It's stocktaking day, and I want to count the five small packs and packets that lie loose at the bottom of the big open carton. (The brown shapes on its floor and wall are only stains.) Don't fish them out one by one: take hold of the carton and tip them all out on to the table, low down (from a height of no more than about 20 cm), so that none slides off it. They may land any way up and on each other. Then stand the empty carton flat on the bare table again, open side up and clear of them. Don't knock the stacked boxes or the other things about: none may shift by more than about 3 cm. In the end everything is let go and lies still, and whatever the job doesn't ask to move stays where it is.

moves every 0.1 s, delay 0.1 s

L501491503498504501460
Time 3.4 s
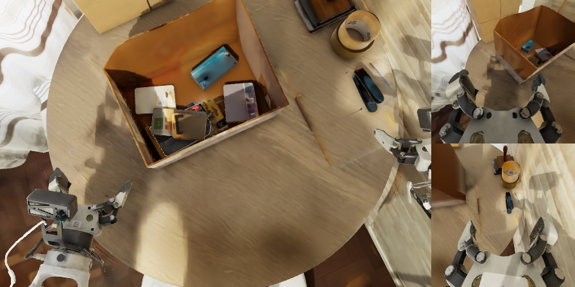C582 R585670283479560577596499527120e608646158 L438669258514529594599500485120e420642121

L501482506495507503460
L500471519494511506462
L502468528493514506481
L500469535495513507492
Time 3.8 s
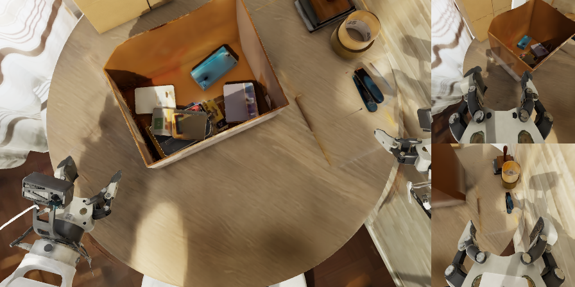C582 R585670283479560577596499527120e608646158 L439663262525540588596501473076e413645128

L499475537496512506500
L499482532496510505500
L498486534497508505500
L501489537496509505500
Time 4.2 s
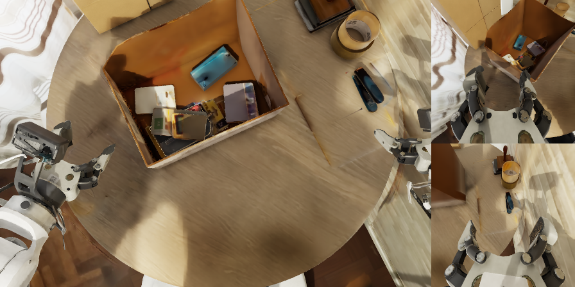C582 R585670283479560577596499527120e608646158 L439656274535549580590505457071e401650152

L502490537495510504500
L501491538495510504500
L501495539495509505500
L502496539495509505500
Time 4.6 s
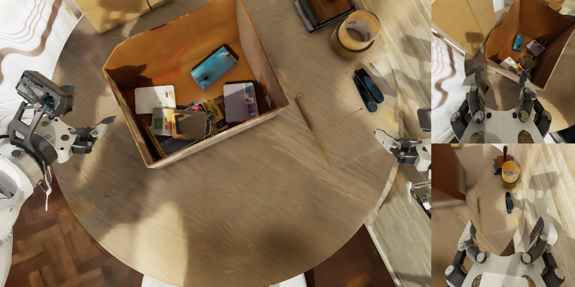C582 R585670283479560577596499527120e608646158 L441653288543557569583505444071e395648174

L503497538494510504500
L503499539494510505500
L503500535494509505500
L506501532494510504500e504474546
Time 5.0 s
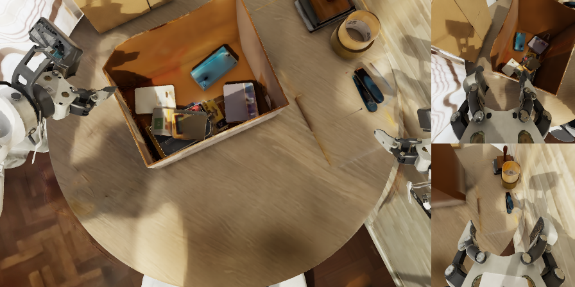C582 R585670283479560577596499527120e608646158 L442654302548566557573505432071e395642195

L506503530494510504500e505472542
L503503527494508504500
L502501516497504502500
L505502511497505502500
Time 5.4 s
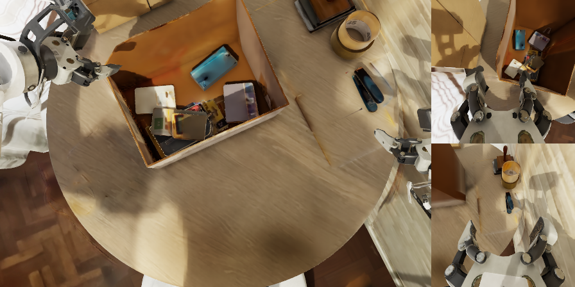C582 R585670283479560577596499527120e608646158 L444655313552573545564502423071e398633211

L506506510496507503500e502479519
L507504511496506502500e501476520
L501504509496505503500
L500503507497504503500
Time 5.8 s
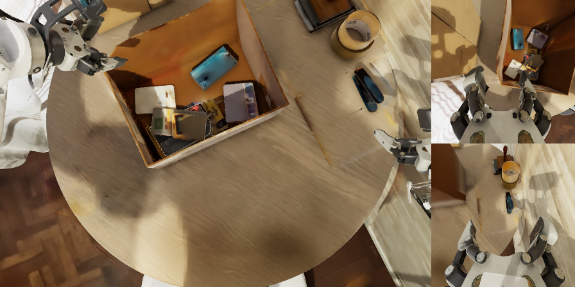C582 R585670283479560577596499527120e608646158 L446657316553576537557500418071e399627218

L502501505
L503502503498503501500e498486507
L504505501497504502500e499483509
L501506502497504504500
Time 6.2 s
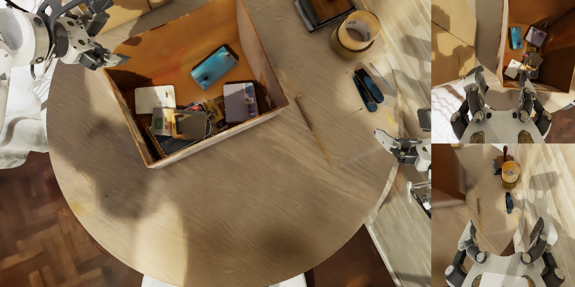C582 R585670283479560577596499527120e608646158 L448658318554578531553498415071e401622222

L502504502498504502500
L503501501
Le498494502
Le497495501
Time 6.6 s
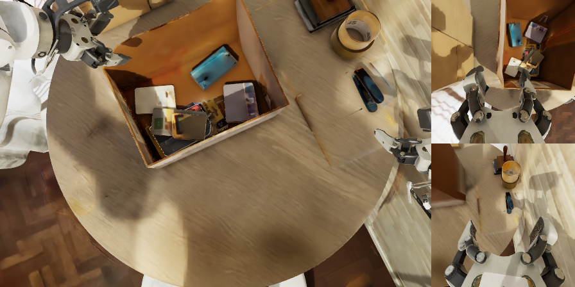C582 R585670283479560577596499527120e608646158 L449660318553580527549497413071e402619224

L497500501
L498500501
hold
hold
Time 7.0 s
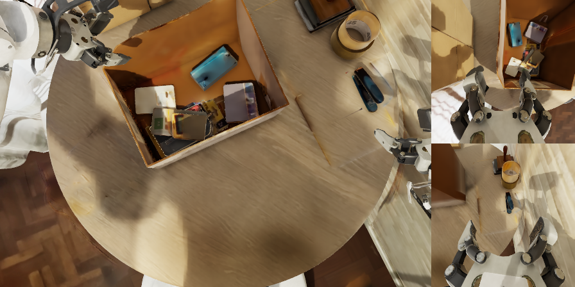C582 R585670283479560577596499527120e608646158 L448660318553580527549497413071e402618224

hold
hold
hold
hold
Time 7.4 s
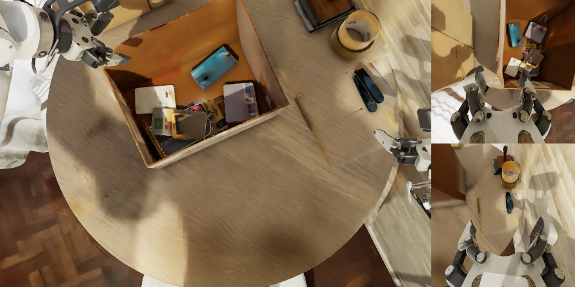C582 R585670283479560577596499527120e608646158 L449660318553580527549497413071e402619224

hold
L503514500
L507529501
L508528498
L509525498
L508523501
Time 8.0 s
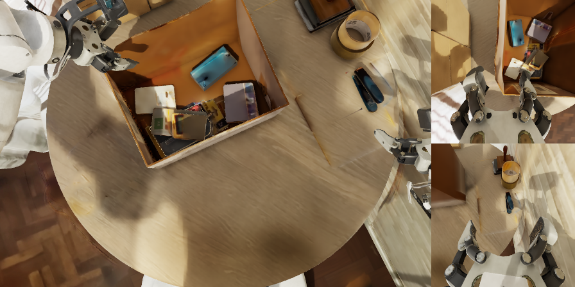C582 R585670283479560577596499527120e608646158 L450667319553580528550497413071e404621224

L508525499498500500500
L506519499e502499502
L505515500499500500482e500498501
L501512500500500501482
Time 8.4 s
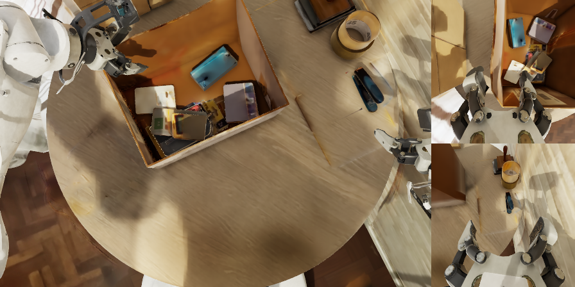C582 R585670283479560577596499527120e608646158 L453675319553580527550496413068e406622225

L502510500500500501489
L505510500
L504510500
L503509499500500500482
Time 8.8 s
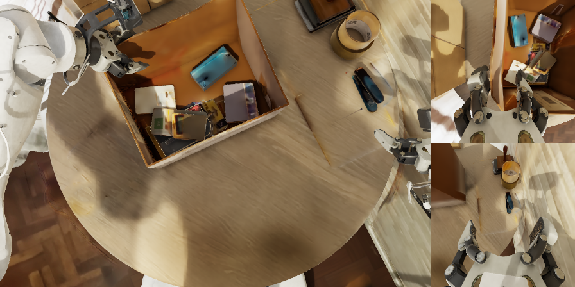C582 R585670283479560577596499527120e608646158 L453679320552581527550497413055e407622226

L504508499500500500482
L504508499499500500489e499496502
L503505499499500500462e499495502
L498502500500500501463
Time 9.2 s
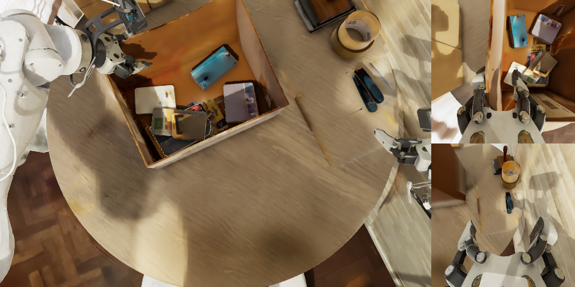C582 R585670283479560577596499527120e608646158 L455682320553580527550496414031e408622226

L498500500500500500476
L500500500500500500491
L500500500500500500491
L500500500500500500491
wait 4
R497495501499496499460 L504500500500502500491
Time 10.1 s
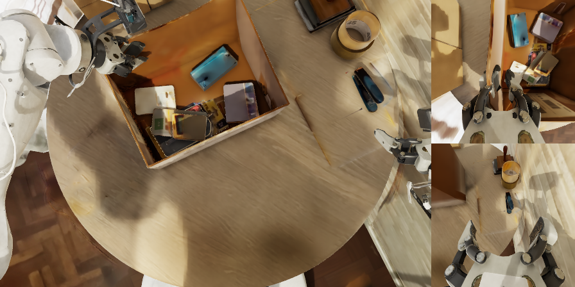C582 R585670283479560577596499527120e609646158 L454682320553581527550496413010e408621226

R494491502498492499460 L507500501500504500491
R490486505498488498460 L515500501500507500491
R486484505498486497479 L522500500500509500491
R482483506498485496491 L526500496500510499491
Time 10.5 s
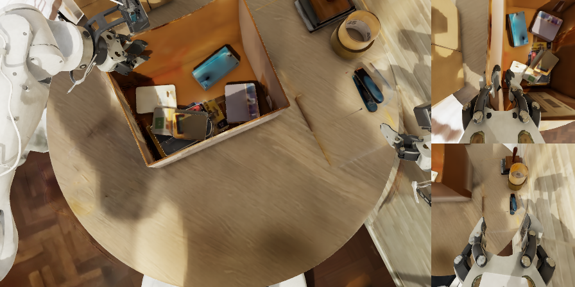C582 R581667283470563572592499540075e612643163 L457682321554581524545497411010e410620228

R479485506497484496500 L526500494500510499491
R475487506497484497500 L524500492500510500491
R474487506498484497500 L523500491500510500491
R470489505498484497500 L521501488500510501491
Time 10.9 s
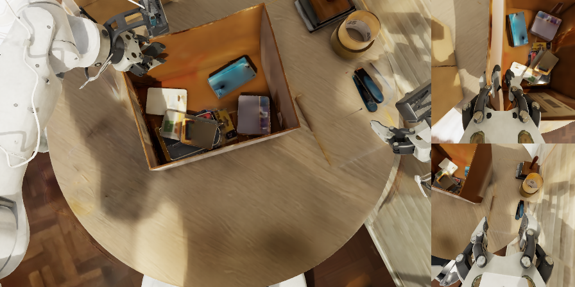C582 R572661285457568560580497560070e616639173 L466682319558580517533496406010e415616232

R469490505498485497500 L516501487500509502492
R467491505498484497500 L517501484500509501491
R466492505497484497500 L518501482500509501491
R465493505497485498500 L518501480500509501491
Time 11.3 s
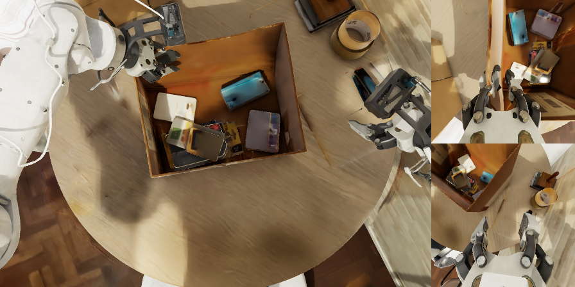C582 R559659286448572546564497577070e614637185 L473682314559580511522497403010e415611234

R464494505498484498500 L518500478500508500491
R464496504498484498500e492489533 L517500476499507500491
R465497503498484497500e494485533 L515501475499507500492e490493498
R469499502497484496500 L515501473500507499492e488492498
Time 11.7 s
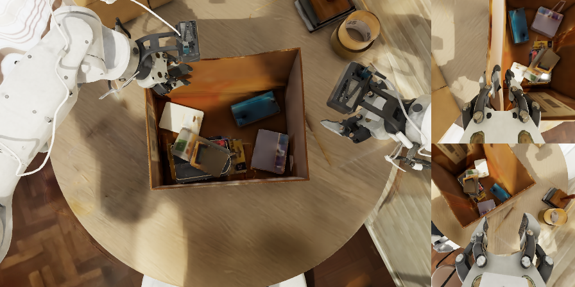C582 R545658287442575531545498589070e609636199 L479681306559581505513497401010e412611233

R469500502497484497500 L513501472500507500492
R471500502498485498500e488486529 L512500471499506500492
R476501501498487498500e493482524 L510500473499505500492
R485501501498491498500 L508501479499504500492
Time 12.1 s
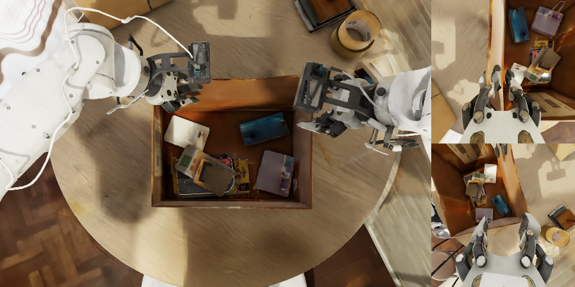C582 R533658287440578514524501597070e604632210 L484681297559581501506497400010e407609231

R488502501498492498500 L506501483500503500492
R489503500499492498500 L505500485
R490502500499492498500e499483513 L505501485499503500492
R492501500499494499500e503479511 L504501488e497493500
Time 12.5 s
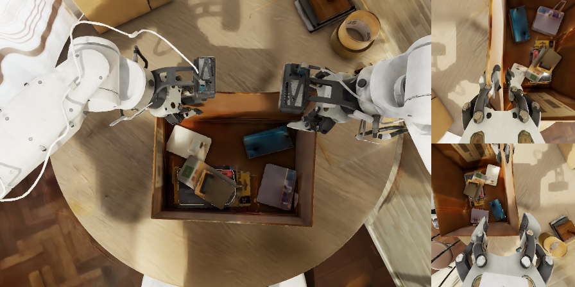C582 R528659286440580505512503599070e601628216 L486681291559581500503497400010e404609230

R498501502499496498500 L503501490e497492501
R497502500499496499500 L502501490
R495502499499495499500 L503501489
R495502499499494499500e499484509 L503501488499502500492
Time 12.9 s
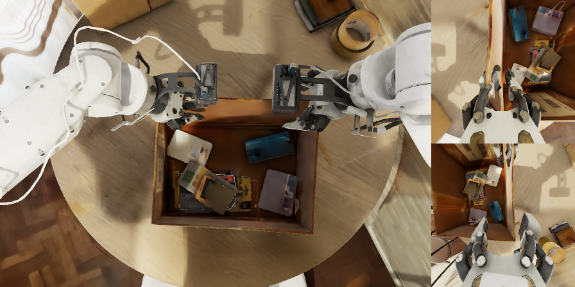C582 R526660286442581500505504600070e601623219 L486681288559581499502497400010e403607230

R496501500499495499500e502480508 L503501490
L502501494
R502500501 L501501496
L501501496
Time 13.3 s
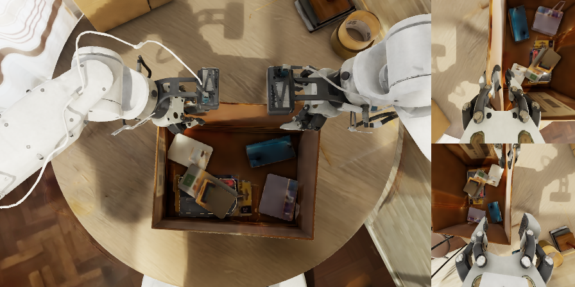C582 R525660286443582496500505600070e601619222 L487681286559581498501497400010e402607229

L501501496
L501501497
L501501497
L501501498
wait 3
R495513501
R491525501
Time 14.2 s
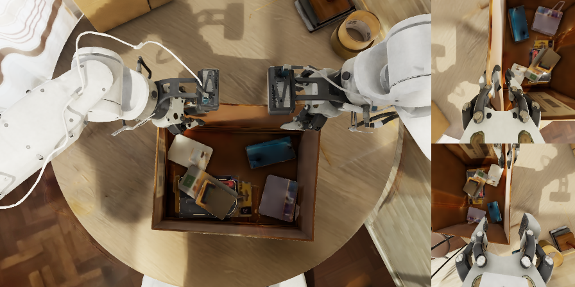C582 R525661287442582496500505600070e600619222 L487681286559581497501496400010e402607229

R492521498
R493517497
R493517499e499503499
R492520498500500500500e499503500
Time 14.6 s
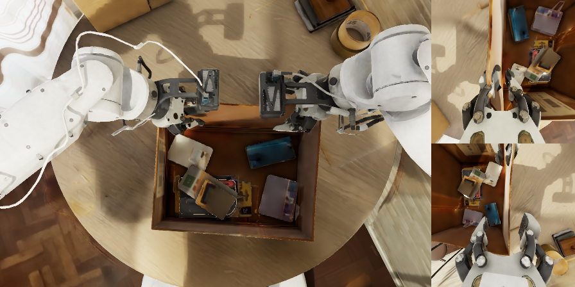C582 R522669287442582496500504600070e598622222 L487681286559581497501496400010e402607229

R496515499
R496511499500501500487
R496511499500501500487
R496510498500500500491
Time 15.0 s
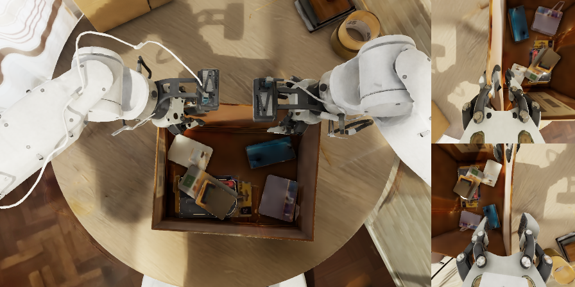C582 R520674286443582497500504600063e598624221 L487681286559581497501496400010e402607229

R496508499
R497506500e500496502
R497506499500500500488e500494503
R499507500500500499488
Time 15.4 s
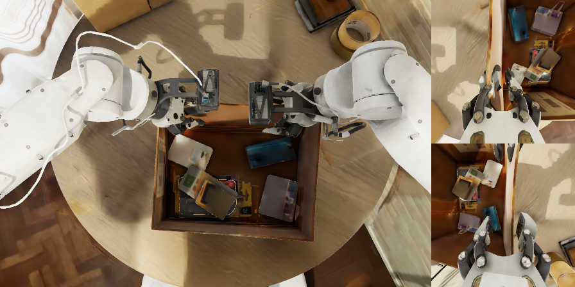C582 R519677286442581497500504600056e597624222 L487681286559581497501496400010e402607229

R500505500500500499492
R499502500500500500460
R499501500500500500460
R499501500500500500465
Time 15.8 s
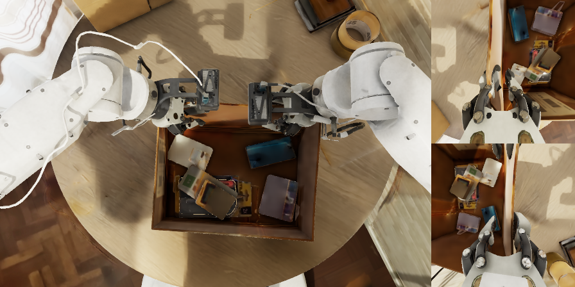C582 R519678286442582497501504600025e597624222 L487681286559581497500496400010e402607229

R499501499500499500483
R498501498500499500489 L499500502
R498501499500500500489 L499500502
R498501499500500500489 L499500502
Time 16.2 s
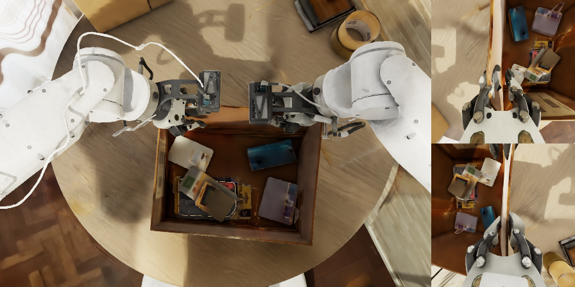C582 R519678286443582497500504600011e598623222 L487681285559581496500496400010e402607229

R498500499 L499500502
R498500499 L499500502
R498501499 L499500502
R498501499 L499500502
R498500499 L499500502
R498500499 L499500502
R498501499 L499500502
R498501499 L499500502
R498500499 L499500502
R498500499 L499500502
R498500499 L499500502
R498500499 L499500502
R498501499 L499500502
R498492499501500500490 L499492502503500500492
R499484499503500500490 L499484502505500499492
R499469501508499500490 L499469505509499498492
R499457505512500500490 L500458509512499498492
R499451510516500500490 L500451513515499498492
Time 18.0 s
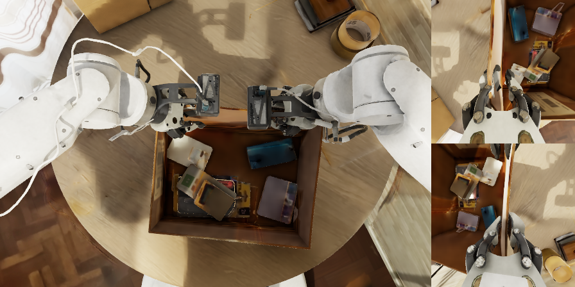C582 R518672285444583502500498600010e600622221 L487676284559581502500503400010e398604227

R499451511518499499490 L500451514517499497491
R499452513520499499490 L499452516520499497491
R498453515521499499490 L499453517521499496491
R498457517521499499490e509487496 L499456519521499497491
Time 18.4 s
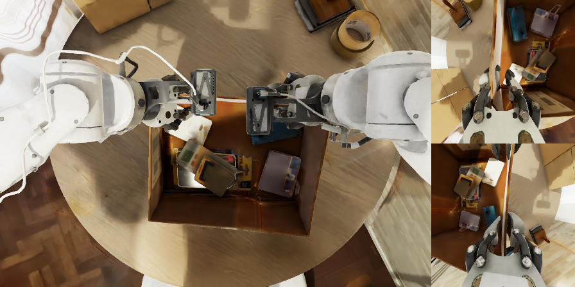C582 R518656289445581522498473596010e605618219 L486660289560577522501527404010e391599223

R498459518522499499490e508488497 L499459520522499497491
R498463519522499499490 L499463520522499497491
R497467519521499499490 L498466520521499497491
R497474520521499500490 L498472521521499497491e493507491
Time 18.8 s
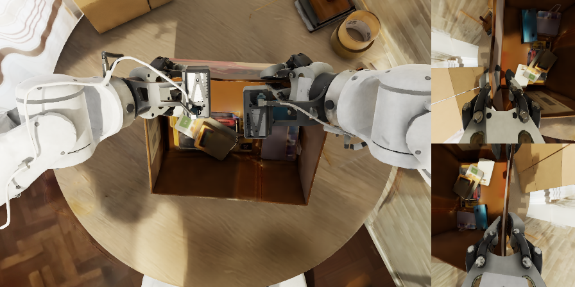C582 R517642296447572544496446584010e607615217 L485647297561565545503555416010e386598219

R497479520521498500490 L498477521521499497491e494511493
R497485520520498499490 L498483521520499497491
R497486521520499499490 L497485522520498497491
R497489521520499500490 L497487523520498497492
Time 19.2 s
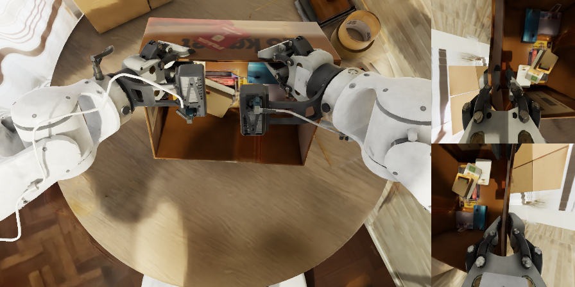C582 R515636304446557562493424565010e608617216 L484640306561548563505577436010e384601216

R497492521521499500490 L497489523520499498492
R498494519521499500490 L497491521520499498492
R498495517520499499490 L498493519520499498492
R499500516520499499490 L498498517521499499492
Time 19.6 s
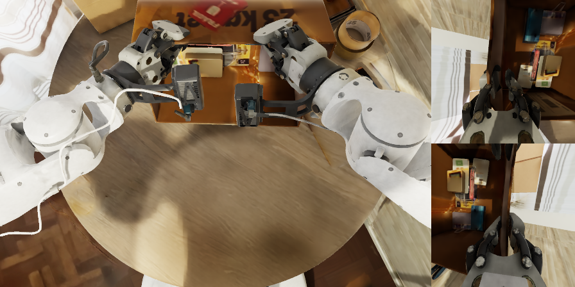C582 R514634312445537575492408539010e608620214 L482638314560527575508592461010e385605216

R499504515520499500490 L498501516521499499492
R499510513520499500490 L498507514520499499492
R499513512520500500490 L499511513520499499492e515527503
R500515507520500500490 L499512508520500499492e517528502
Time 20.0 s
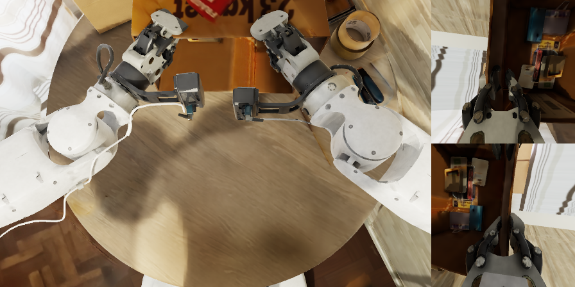C582 R513637317443514581491401511010e606625213 L481640320559503580508599490010e389612218

R500515502520500500490 L499512504520500499492
R500514488520500500490 L500512489520500499491
R500515475519500499490 L500512476519500500491
R500510480512500500490 L500509481512500500491
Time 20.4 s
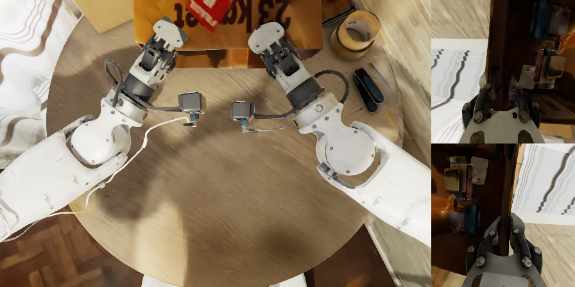C582 R512644314443490582491402482010e603631211 L481646318559480578508598519010e395622218

R501509481511500500490 L501508481511500500491
R500508475515500500490 L500507476515500499491e507525487
R500513474515501500490e494518488 L500512475515501499491e509529484
R499514478514500500490e492518490 L499512479513500499491
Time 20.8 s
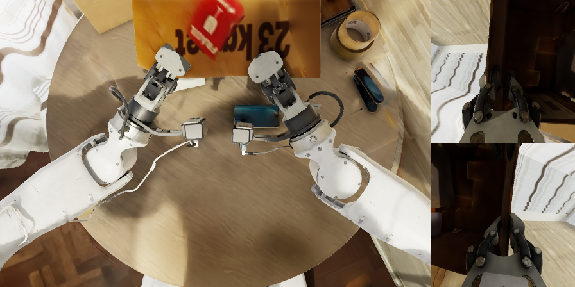C582 R512649305443475578491407463010e603636208 L481650308559465572508592538010e398629214

R500509483512500500490 L499508483511500499491
R500507486510500500490 L500506486510500499491
R500505489508501500490 L500503489508500500492
R500503491507501500490 L500502492507500500492e510522482
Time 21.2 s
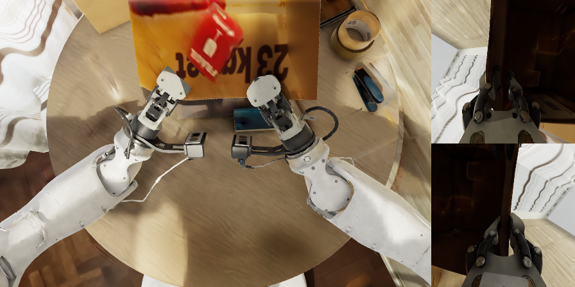C582 R512653297443463573491415449010e600641205 L481654301559454566509585551010e402637210

R500498495505500500490 L500497495505500499492e507519483
R499495497503499500490 L498495497503499498492
R500484498504500501490e505491506 L499484498504500499492
R500476497504500501490e508488507 L500475498504500500492
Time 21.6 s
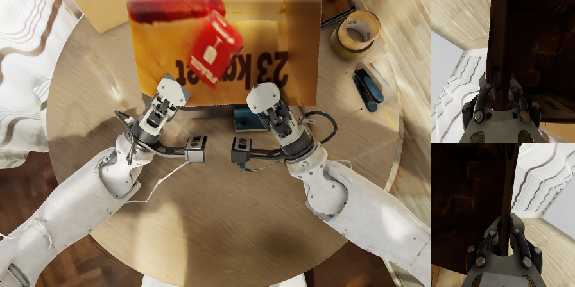C582 R512653295443459571490417445010e600642204 L481654299559451564508582556010e404642206

R499468497505499500490 L500467498504500500492
R499465497505499500490 L500464497505501500492
R499468497505500500490 L499468498505501499492
R499473498505500500490 L500472499505500499492e495498497
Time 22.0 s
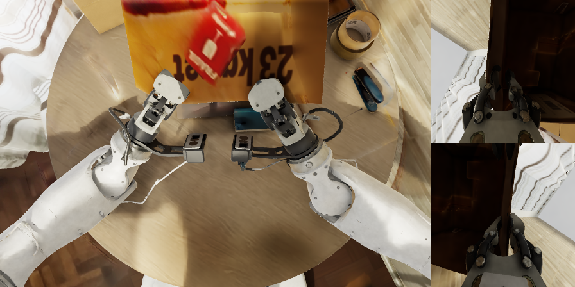C582 R512644294443455569491420441010e602638206 L481644298559448562508580559010e400640205

R500483499503500500490 L500482500504500500492e498501497
R499491499e502494504 L499490500
R500496500 L500496500
R500496500 L500496500
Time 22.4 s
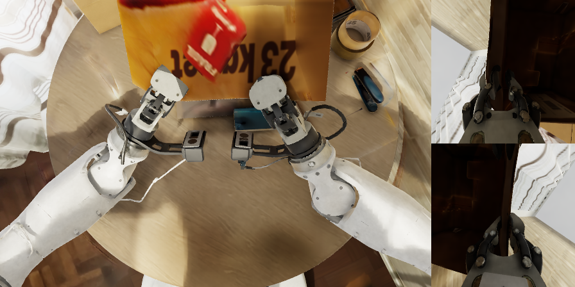C582 R512639294444454569490421439010e604637206 L481639298559446560508578562010e399640204

R500496500 L500496500
R500496500 L500496500
R500497500 L500497500
R500498500 L500498500
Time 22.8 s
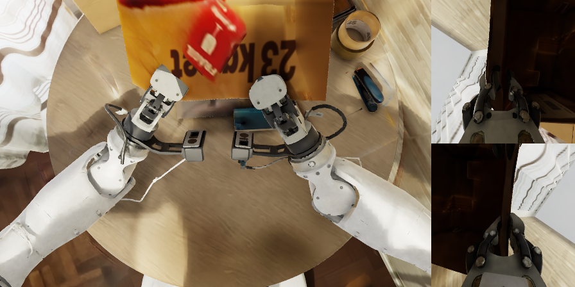C582 R512639294444454568490422439010e604636206 L481639298559446560508578562010e399640204

hold
hold
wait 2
R500494500496500500490 L500494500496500500492
R499488499492500500490 L500489500492500500492
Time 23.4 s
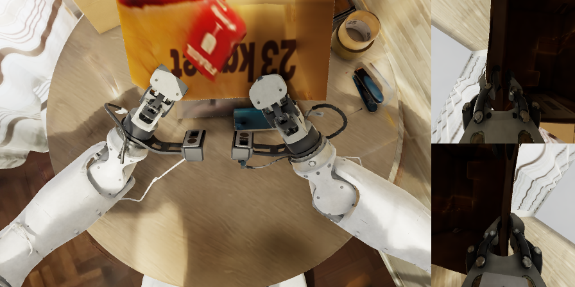C582 R512638294444454569490421439010e605635206 L481638298559446560508578562010e398639204

R499480497487499501490 L499482498486500500492
R499477497482499501490 L499480497482500500492
R498479494481500501490 L499482494481501500492
R498484493482500501490 L499487493481501500492
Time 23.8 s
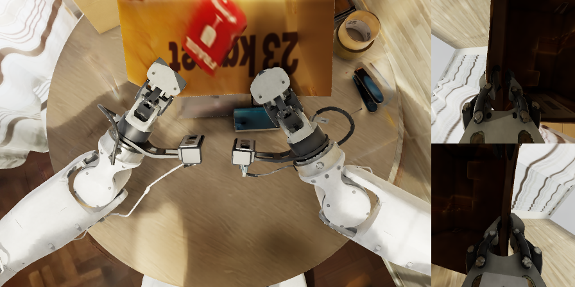C582 R512632293444470577490410458010e611629204 L481633298559461570508590543010e389633201

R498488492482500501490 L498491491481501500492e481485488
R497489492481500501490 L498491491482501499492e484487488
R497490491481500501490 L498492490481500499492
R498490490481500501490 L498492489481500500492
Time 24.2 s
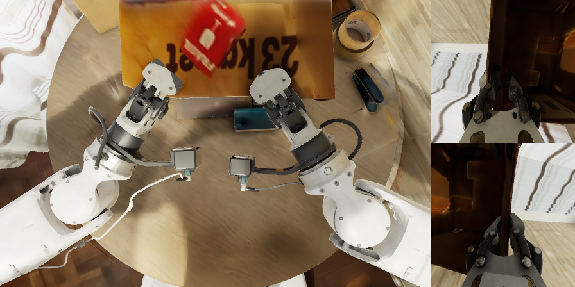C582 R512628291445493583491402485010e615623203 L480630295560483578509598515010e382626197

R497487489482500501490 L498489488482501500492
R497486489482500501490 L497487487482501500492
R497486488482501501490 L497487486482501500492
R497487487482501501490 L497487486482501501492
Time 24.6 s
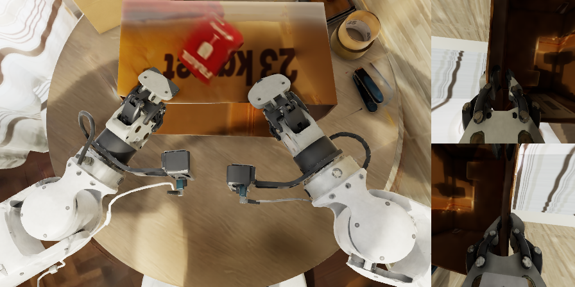C582 R511625286445517582491401514010e617619203 L480628290561506579509599486010e376619195

R497490488482501501490 L497491486482501501492
R497493488482501501490 L497493486482501501492
R496500488481501501490 L497499486482501501492
R496504488482501501490e492502511 L496503486482500501492
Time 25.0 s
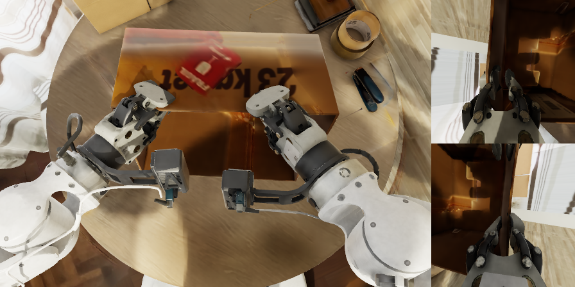C582 R510623280446539575493409542010e615616207 L479627283562529573507591458010e374613194

R496510488481501502490e492504510 L496509486482500501492e499498500
R497513488481501502490 L497512486482501501492e501501501
R497518489480500501490 L497517486481501501492
R497520490480500501490 L497519488481501501492
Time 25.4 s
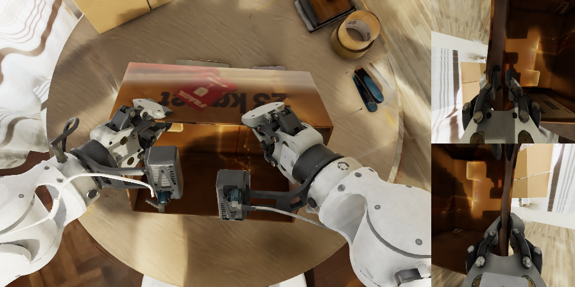C582 R508628275446557562495424565009e612616211 L477632277562549561505576435010e373611194

R498526491481501502490 L498525489481500501492
R498532492481501502490 L498530489481500501492
R498538491480501501490 L498535489480501501492
R499539492480501501490 L498536490480501501492
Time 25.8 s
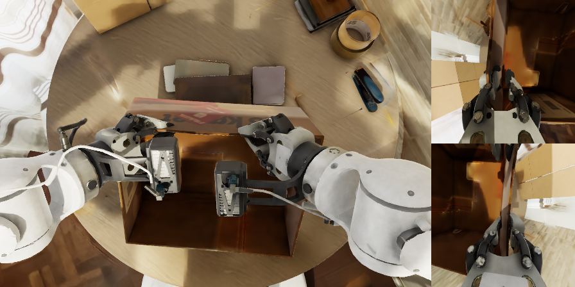C582 R507638271445571545497445583010e610617213 L476643272562564545504555417010e375612197

R500525496487500501490 L500523494488500501492
R500526497487500501490e494512501 L500523495489500501492
R499533495484501501490e492515501 L499530493485500501492
R499530495486501501490 L499527494487500501492
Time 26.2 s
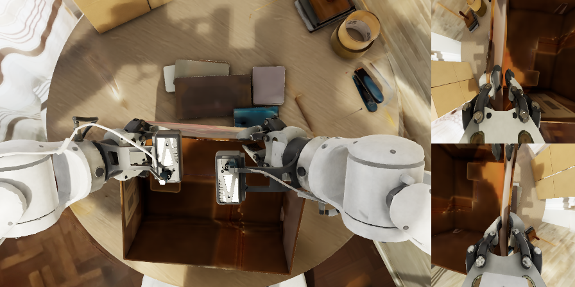C582 R507649269445578529497463593010e608620214 L476654269561573531503537407010e377614200

R500529497487500501490 L499527495487500501492
R500535496485500501490 L499532495485500501492
R500532497486501501490 L499529496487500501492
R500529498488501501490 L499526497489500501492
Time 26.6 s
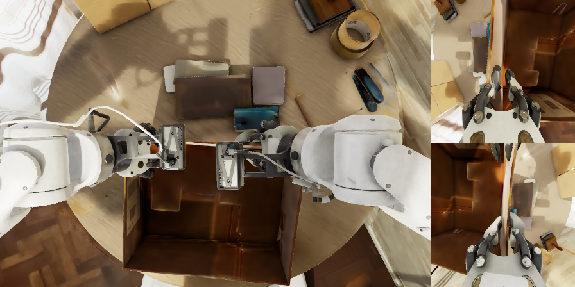C582 R507661268444582515498481598010e605624215 L476665267561578516502519402010e380618203

R500527499489500501490 L500524498490500501492
R500525498490500501490 L500523498490500501492
R500515498494500501490 L500513499494500501492
R500512498495500501490 L500510499496500501492
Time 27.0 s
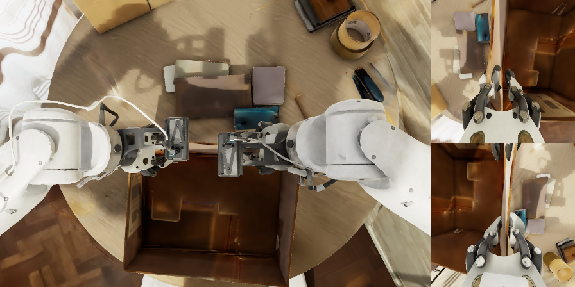C582 R507670268443582504498493600010e603627216 L476674267560580506502506400010e383620206

R500513499495500501490 L499511499496500500492
R500514498495500500490 L499512498495500500492
R500512498495500500490 L500510498495500500492
R500510498496500500490 L500509498496500501492
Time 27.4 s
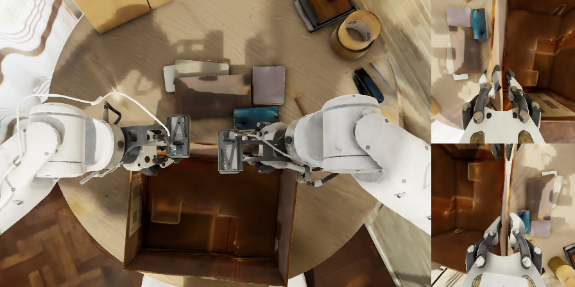C582 R507674268443582500498499600010e601628216 L475677267560580502502501400010e385621207

R500508499497500500490 L500506499
R500508498497500501490 L500506499498500500492e500495504
R500509498497500501490 L500507498497500500492e500494505
R500509498497500501490 L499507498
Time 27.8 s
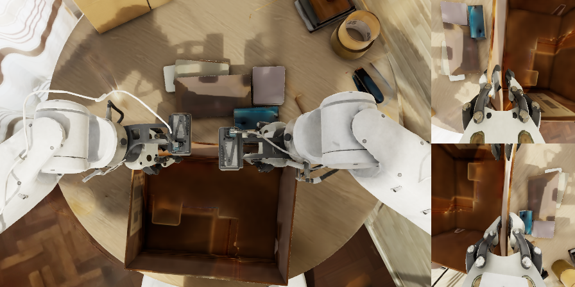C582 R507676268443582498499502600010e601628216 L476680267559580500502498400010e386621209

R500506498 L500504499
R500504498 L500502499
R500503498 L500502498
R500503498 L500502498
R500503498 L500502499
R500503498 L500502499
R500503498 L500502498
R500503498 L500502498
R500503498 L500502498
R500503498 L500502499
R500503498 L500502499
R500503498 L500502499
R500503498 L500502498
R500503498499500499540 L500501498499500500540
R500503498499500499540 L500501499499500500540
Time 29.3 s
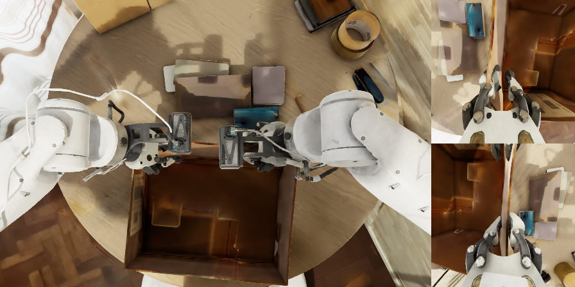C582 R507677268442581497499503600013e600629216 L476681267559580499502497400013e386620209

R502498498499499500540 L498497500500500500540
R504493500500500500523 L497491501500500500524
R510478503500500499510 L491476502500500500511
R513463503 L486463504
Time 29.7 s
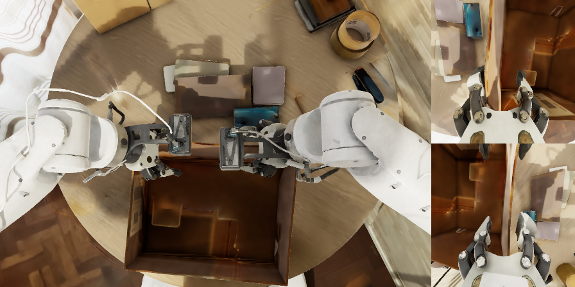C582 R507676267442582495498505600056e601628216 L475679265560580497502495400058e385619209

R520453506 L479454506
R525451505 L476450506
R525458505 L475457506
R522466505 L477465505
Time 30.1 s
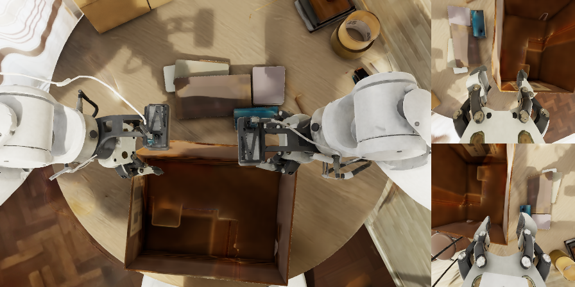C582 R515660267442581494498506600058e606620216 L468663266560580497502494400060e380611207

R513482503 L486481503
R505492503e506490498 L494491504
Re504493499 L499497501
R502499500 L499497501
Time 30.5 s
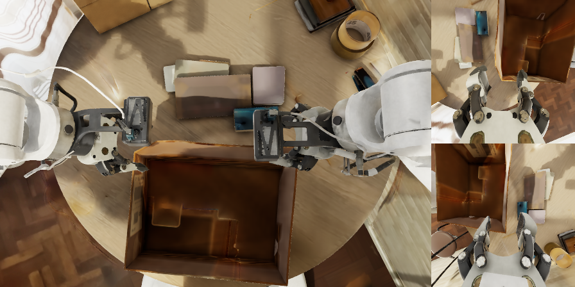C582 R519654268442582495498505600058e609616216 L463657267560580498502495400060e378607206

L499497501
L499498501
L499498501
hold
hold
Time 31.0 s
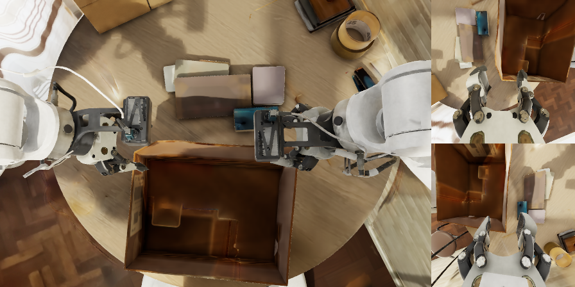C582 R519653268443582495498505600058e609615216 L463656267559580498502496400060e378607206

hold
hold
hold
hold
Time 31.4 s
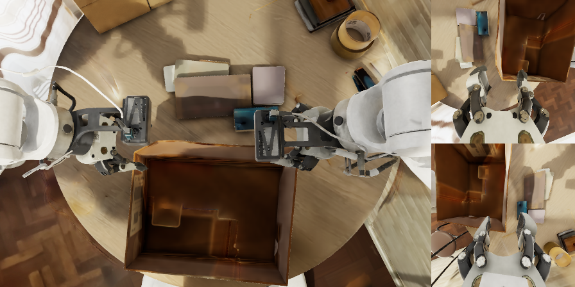C582 R519653268443582495498505600058e609615216 L463656267560580498502496400060e378607206

hold
hold
hold
hold
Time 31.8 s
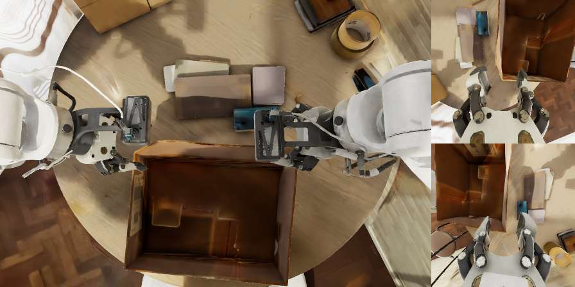C582 R519653268443582495498505600058e609615216 L463656267560580498502496400060e378607206

hold
hold
hold
hold
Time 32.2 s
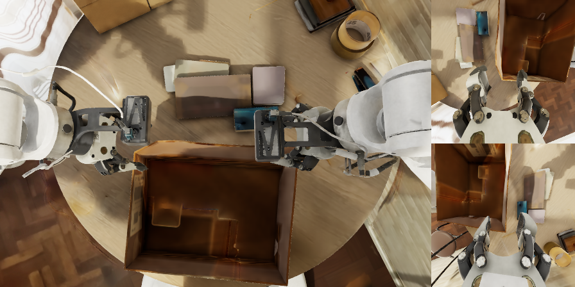C582 R519653268443582495498505600058e609615216 L463656267560580498502496400060e378607206

done
